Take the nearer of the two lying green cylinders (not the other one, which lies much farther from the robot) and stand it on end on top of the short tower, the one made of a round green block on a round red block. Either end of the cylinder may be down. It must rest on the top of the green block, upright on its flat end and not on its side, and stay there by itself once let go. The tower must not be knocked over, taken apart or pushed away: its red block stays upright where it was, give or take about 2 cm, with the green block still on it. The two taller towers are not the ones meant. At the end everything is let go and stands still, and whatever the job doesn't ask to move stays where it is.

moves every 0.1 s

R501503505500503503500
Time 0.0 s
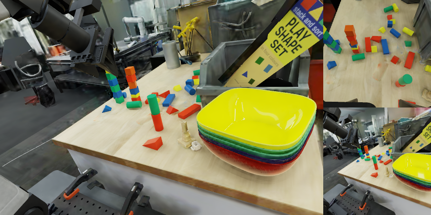C527 R454533381534570563588499453074

R502507509499506507500
R504513517499512512492
R505523522496515518492
R504533524494518522494
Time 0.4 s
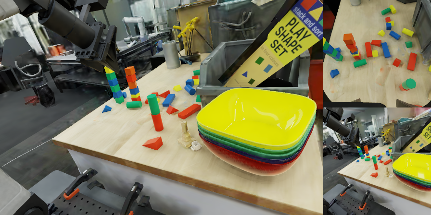C527 R455533387534570562583508445065

R503536522493519523500
R501535518493520524494
R500534516493521524500
R499533516493521524494
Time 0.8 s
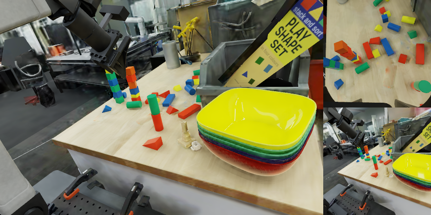C527 R457539396531577556570522432058

R498535515492521525500
R497536515492520525494
R497537515491520526500
R496537514492520527495
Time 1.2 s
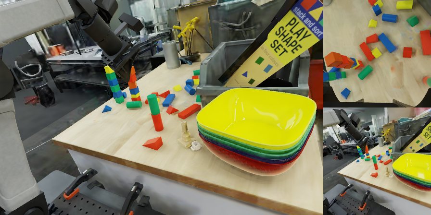C527 R459545404525583549552532420051

R497537514492521527500
R496537512492521527494
R496536513492521527500
R495537514492521528494
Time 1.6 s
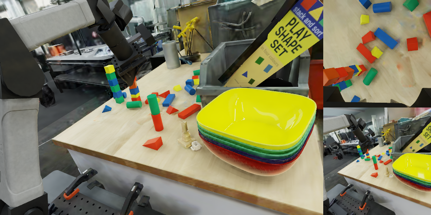C527 R460551412517588544529538412044

R495537513492521528500
R495538513492520528500
R494538512491520528500
R493538512491520528500
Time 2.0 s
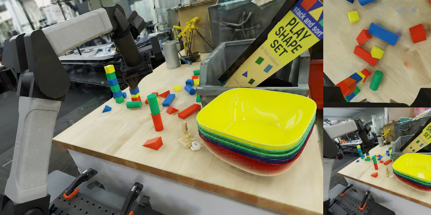C527 R461558419507591541505541409041

R493538511491520527500
R492532504492516523500
R493530503492512519500
R493527502493510515500
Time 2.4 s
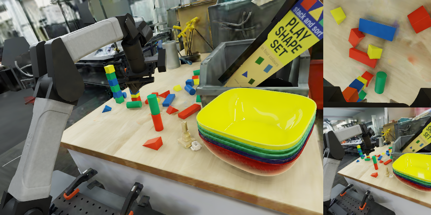C527 R460563423498592539487539409041

R495527503493508513500
R495529502493507512500
R495527501493505511500
R495526500493503509500
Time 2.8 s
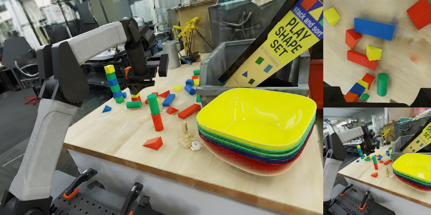C527 R460566425495592539480537409041

R495525500494502508500
R494525500494502507500
R493527500494502507500
R493528501494501507500
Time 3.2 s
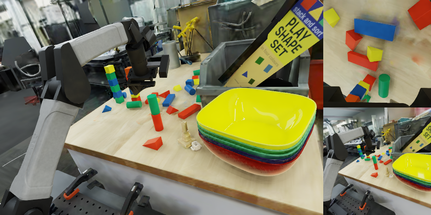C527 R460566426495592539479537410041

R495528500494501507500
R495528499494501507500
R495526499494501507500
R495524499494501506500
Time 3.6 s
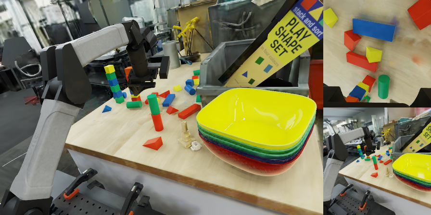C527 R460567426494592538478536409041

R495524499494501506500
R496521498495501505500
R496512498497500504500
R496504497
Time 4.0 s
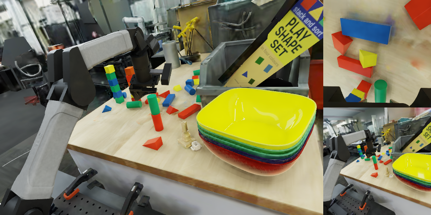C527 R460573427491593535476532408041

R497502497
R498502497
R499502497
hold
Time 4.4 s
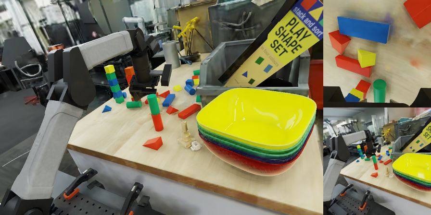C527 R459573426490593534476531408041

hold
R500498499
R501497500
R501497500
R501497500
R500497500
R500497500
R500497500
R501497500
R501497500
R500497500
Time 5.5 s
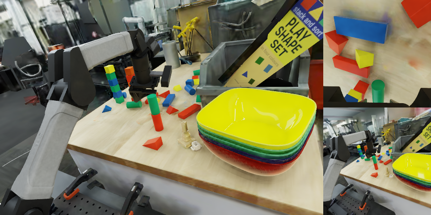C527 R459574426489594533476530408041

R500497500
R501497501
R499503505
R498509509
R498510509
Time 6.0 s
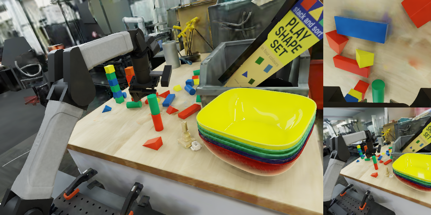C527 R459574426489594534476530408041

R496515510
R495519512
R496520511
R496521510
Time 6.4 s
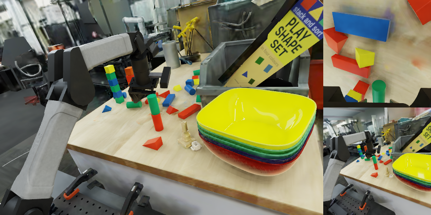C527 R457576427489594534477531408041

R498520509
R499519508
R499518508
R498517508
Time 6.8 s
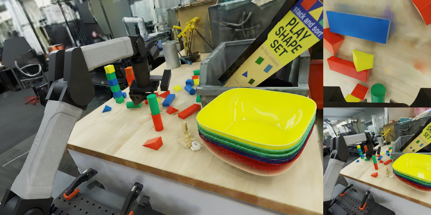C527 R457578428489594534476530408041

R498517508
R497516507
R498512507
R498512506
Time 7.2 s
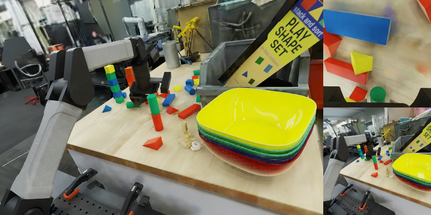C527 R457580428489594534476530408041

R499510505
R499509505
R499508505
R499508505
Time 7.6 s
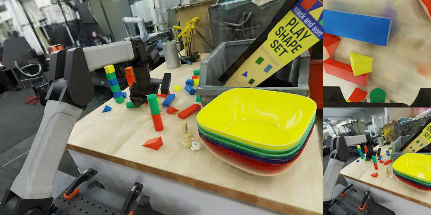C527 R457582429489593534476530408041

R499507504
R500504503
R501501502
R502501500
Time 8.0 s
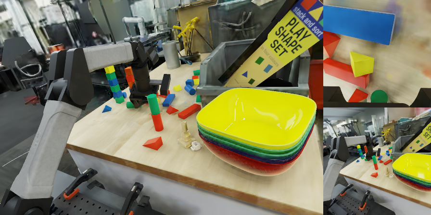C527 R456583430489593535476531408041

R502501499
R501501498
R501501498
R500501498
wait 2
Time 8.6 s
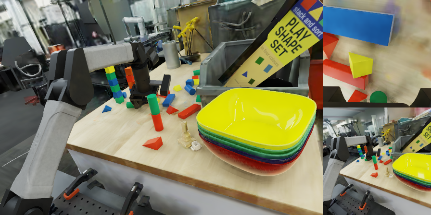C527 R456583430489593534476531408041

hold
hold
hold
R500498500500499499460
R500498500500499499460
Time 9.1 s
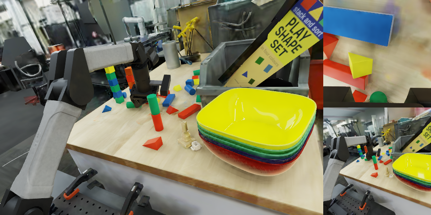C527 R456583430489593534476531408027

R500498500500499499473
R500499499500499499474
R500498499500499499474
R500499499500499500474
R500492494500499498490
R499485488499499496490
R499474480499498488490
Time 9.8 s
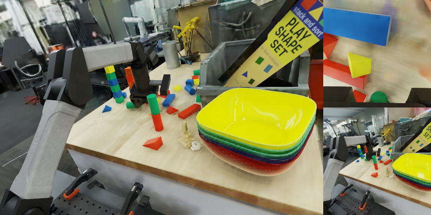C527 R456583428491594533477530408026

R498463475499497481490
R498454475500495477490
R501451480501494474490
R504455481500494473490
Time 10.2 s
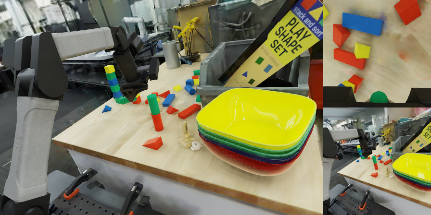C527 R455569420510594532487533406022

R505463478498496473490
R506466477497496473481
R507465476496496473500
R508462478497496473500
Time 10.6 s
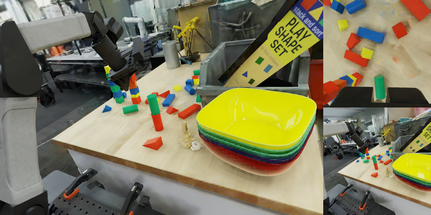C527 R455558414533589531501532405000

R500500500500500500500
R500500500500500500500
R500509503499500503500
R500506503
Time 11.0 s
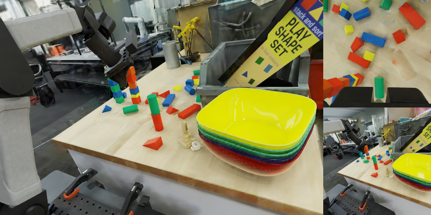C527 R454555413538587532504532406000

R500505502
R497512503498499505515
R495517503495497508515
R490527504492495511528
R486536505488493515512
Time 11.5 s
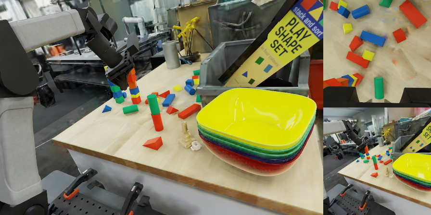C527 R454557414535589529504530405026

R483540506487492517523
R484537506487491518513
R485528504489492515507
R487522504492494513500
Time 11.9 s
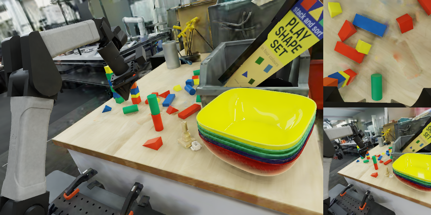C527 R452567417524595521507520402044

R488518503493495511500
R490517503494496511500
R492517504495496510500
R492516501495497509500
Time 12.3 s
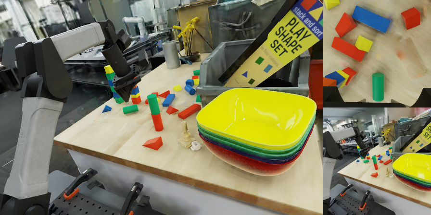C527 R451569419519596518509517402044

R492515501496498508500
R493514503497498507500
R495514505498498506500
R495514505498499506500
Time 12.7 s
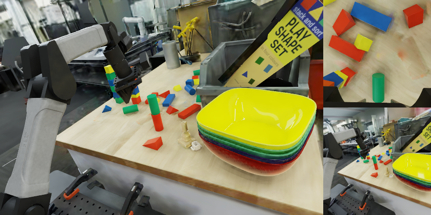C527 R451571419518597517509515402044

R495513503498499506500
R495511503498499506500
R494509502498499505500
R494509502498499505500
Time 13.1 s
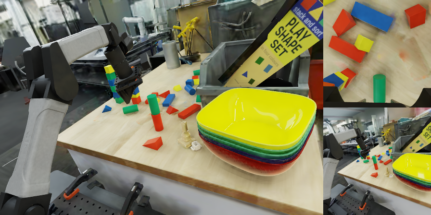C527 R451572420517597517509515402044

R494510500498499506500
R494509501498499506500
R495509500498499505500
R497506500499499503500
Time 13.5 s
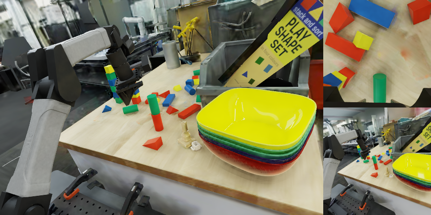C527 R450574420514598515509514401044

R498502499
hold
hold
hold
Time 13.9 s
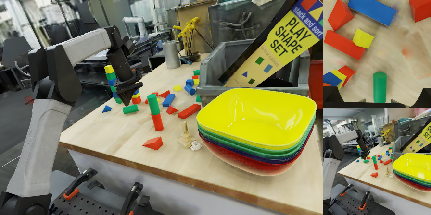C527 R449574420512598515510514402044

hold
R501503500
R501506501
R501507503
R502507506
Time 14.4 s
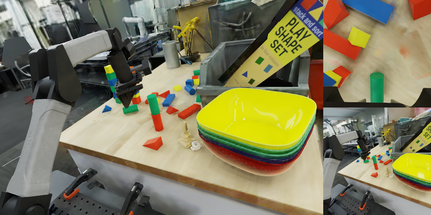C527 R448576419511599513510512401044

R503506509
R504507509503500498500
R503509508503500499500
R503510507
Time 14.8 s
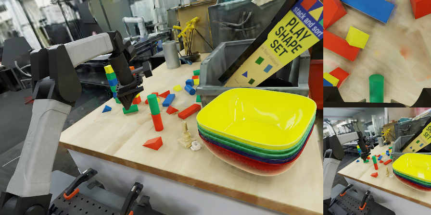C527 R448579419511599512510511401044

R503508508503500498500
R504505509505500498500
R505504509505500498500
R505503509505500498500
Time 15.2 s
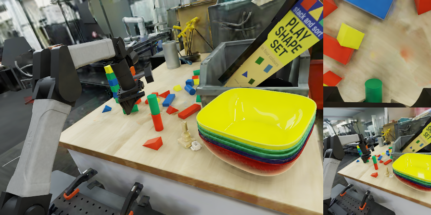C527 R448583419510599510510509401044

R505499511506500497500
R505498511506500497500
R505500510505500497500
R505499510506500497500
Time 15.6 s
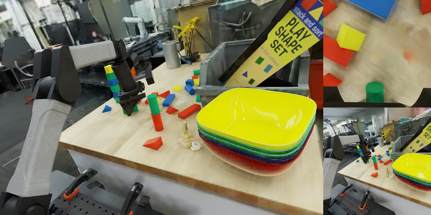C527 R449585419510599511510510401044

R505499509505500498500
R505500508505500498500
R504502508504500498500
R504504508504500498500
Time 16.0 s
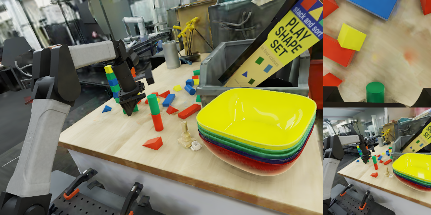C527 R449585419510599512511511401044

R500500500500500500500
hold
hold
hold
R500500500500500500460
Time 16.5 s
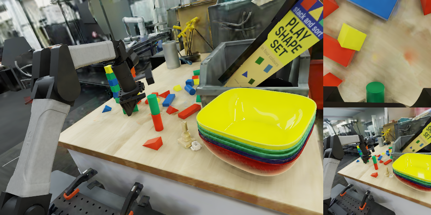C527 R448585419510599512511511401037

R500500500500500500460
R500500501500500500469
R500500501500500500474
R500500501500500500474
R500500500500500500474
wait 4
R500491497501500497490
R500482493501500494490
R501468487503499486490
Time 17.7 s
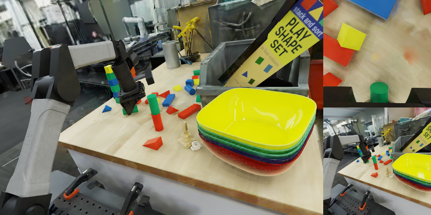C527 R448585419511599511511510401026

R501454481504499479490
R503440481507498472490
R508432488511498468490
R513433489512498466490
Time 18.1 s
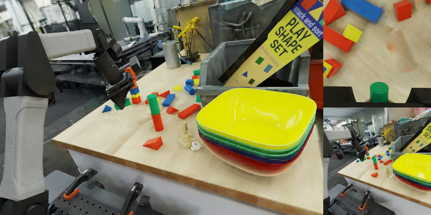C527 R446572411529595514517509402026

R517439486511499466490
R518443484509500466490
R518443483509500466490
R518442482510500466490
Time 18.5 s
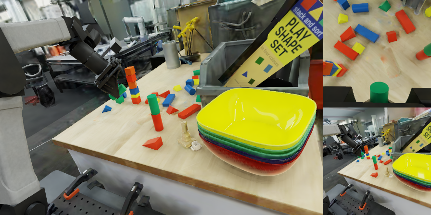C527 R448558405553582520523509403026

R518440479510499466490
R520441475510500466490
R521442473511500466490
R519455475510501471490
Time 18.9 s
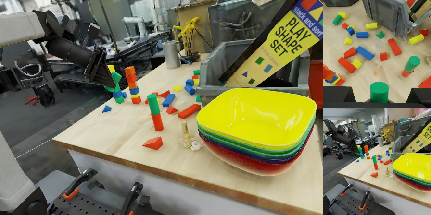C527 R451546397573563527529506405026

R517466481509501476490
R514475488509501481490
R511480492508501485490
R508481493508501488490
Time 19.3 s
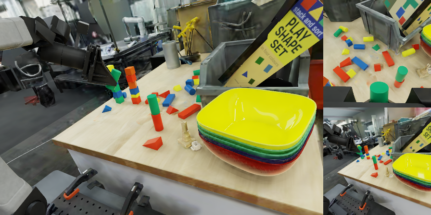C527 R454543392581552529532504405026

R506480496508501490490
R505482494508502491490
R504484493508502491490
R504487491507501491490
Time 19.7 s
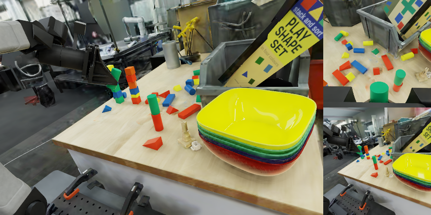C527 R455542390583547530532504405026

R503486492507501491490
R503484495507502493490
R502483498507502494490
R502485499507502495490
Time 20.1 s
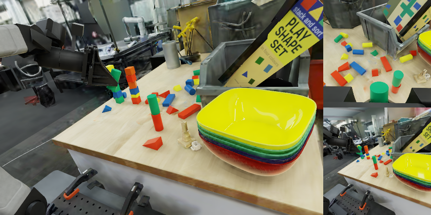C527 R456542389584545531533503406026

R502486498507502495490
R501486498506502496490
R501488497505502497490
R501491498504501498490
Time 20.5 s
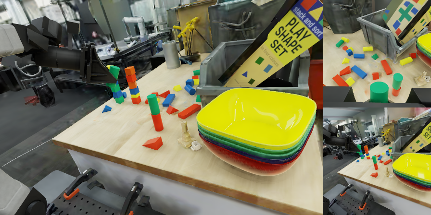C527 R456539389586541532532507405026

R501496499
hold
R500503500
R500503500
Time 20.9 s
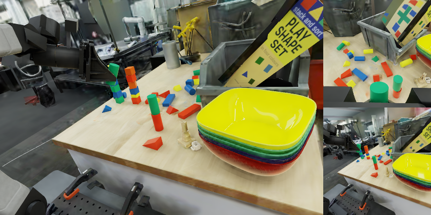C527 R456538389586539532531508405026

R500503500
R500502500
R500502500
R500502500
R500502500
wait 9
R503501500500500496490
R508500499501499492490
R514497497503499487490
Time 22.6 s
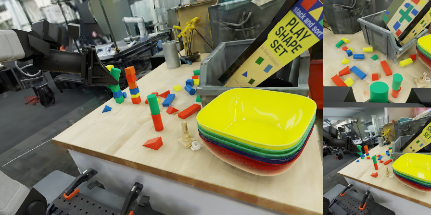C527 R456543388586538533534504406026

R519488497506500483490
R522478498510500479490
R526473499511502478490
R527472498511502477490
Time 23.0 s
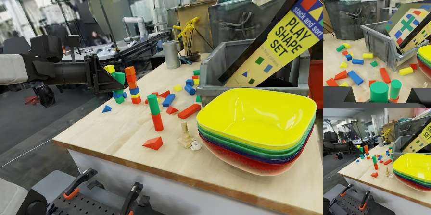C527 R461545388590524537539499408026

R527471498511502477490
R526471497512502477490
R524470496512501477490
R527469497512500479490
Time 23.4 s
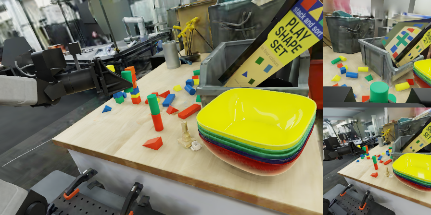C527 R468544386593504537538496407026

R530472497511499482490
R535481498508499488490
R533489499506498492490
R528495501504497495490
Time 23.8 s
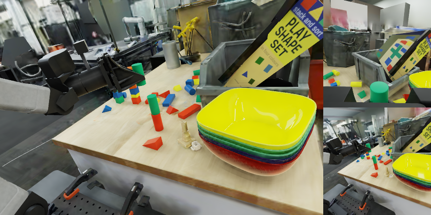C527 R479539383593491535535498406026

R517505503502497497490
R509511505501497498490
R504514505501497499490
R504511504
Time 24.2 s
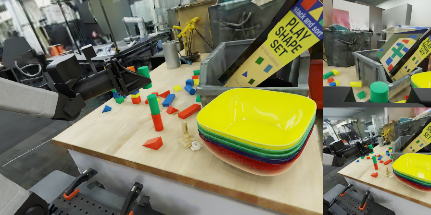C527 R482543383592491538538497407026

R504507502
R504505502503500499490
R504507502
R504506501
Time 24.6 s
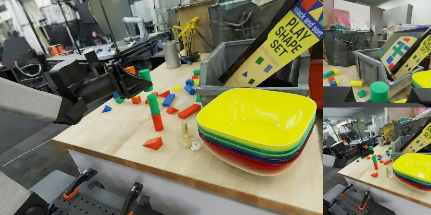C527 R482546384592490538538497408026

R503505501
R503503500
R503503501
R503504501
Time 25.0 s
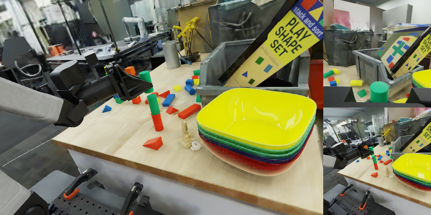C527 R482546384592489538538498408026

R504503501
R503502500
R503501500
R503501500
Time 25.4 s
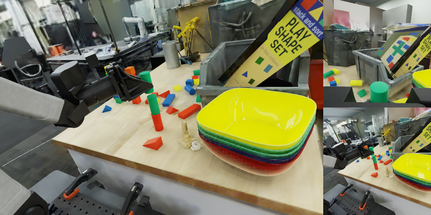C527 R482547384592489538538498408026

R503502501
R502501501
hold
hold
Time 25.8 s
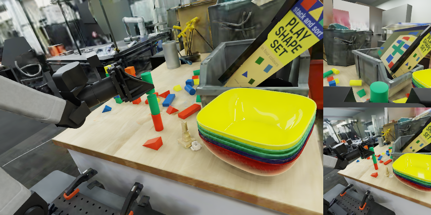C527 R483547384592489538538498407026

hold
R500501500
R500503500
R500506500
R500509500
R500508500
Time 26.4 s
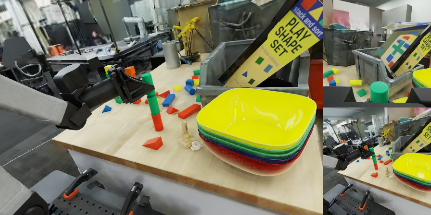C527 R483549384592489538538498407026

R500505500
R500502500
hold
R500502500
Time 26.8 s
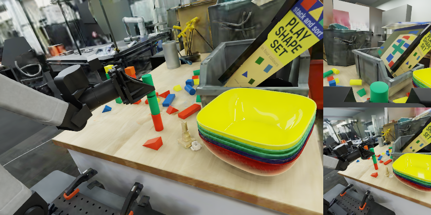C527 R483549384592489538538499407026

R500503500
R500503500
R500502500
hold
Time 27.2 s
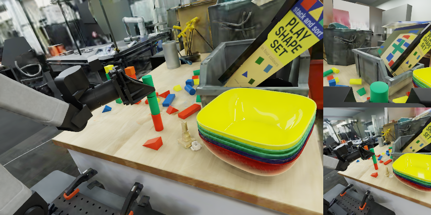C527 R483550384592489538538498407026

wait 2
R500500500500500500540
R500500500500500500540
R500500500500500500537
R500500500500500500516
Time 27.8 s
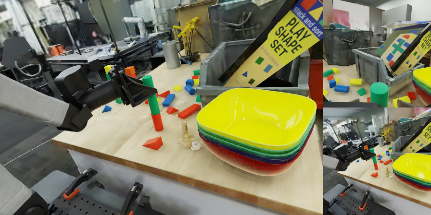C527 R483550384592489538538499407067

hold
hold
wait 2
R492500497500500500508
R485499494500500500508
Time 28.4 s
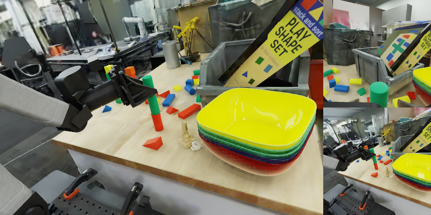C527 R483551383592489538538498407072

R476495490500500500505
R472486488
R473481487
R478486486500503500500
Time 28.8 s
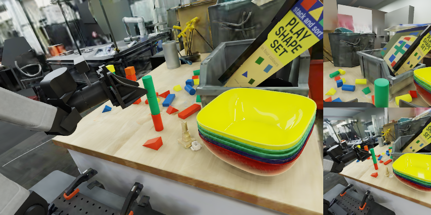C527 R475547382590486541541502409074

R485496487496504501500
R484497487494504501500
R480492485493504501500
R484493486494504501500
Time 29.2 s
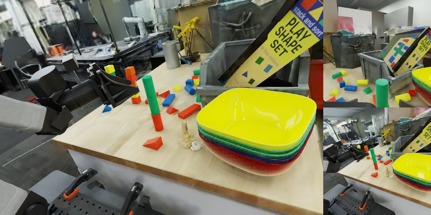C527 R470543380590486541541503409074

R490496488494504501500
R498504490493505501500
R498507493492504501500
R498504494494503501500
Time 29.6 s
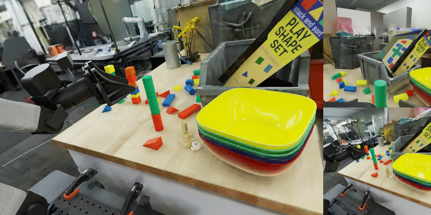C527 R469542379591487539540503408074

R498504495494503501500
R498502496496502500500
R498499497
R499497498
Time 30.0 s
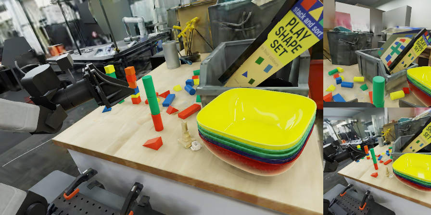C527 R468544378592489538538498407074

R499497499
hold
hold
hold
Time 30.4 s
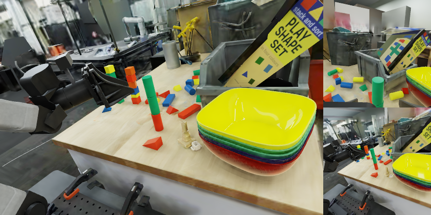C527 R468543377592488537537498407074

hold
hold
hold
hold
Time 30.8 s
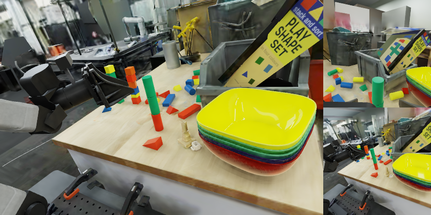C527 R468543377592488537537498407074

hold
hold
hold
hold
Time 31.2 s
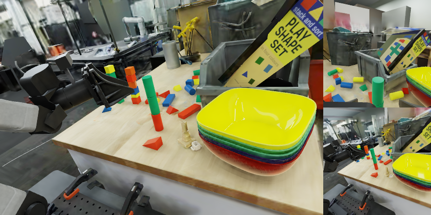C527 R468543377592488537537498407074

hold
hold
hold
hold
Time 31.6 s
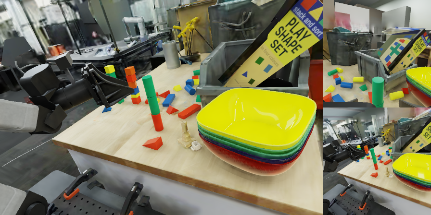C527 R468543377592488537537498407074

done
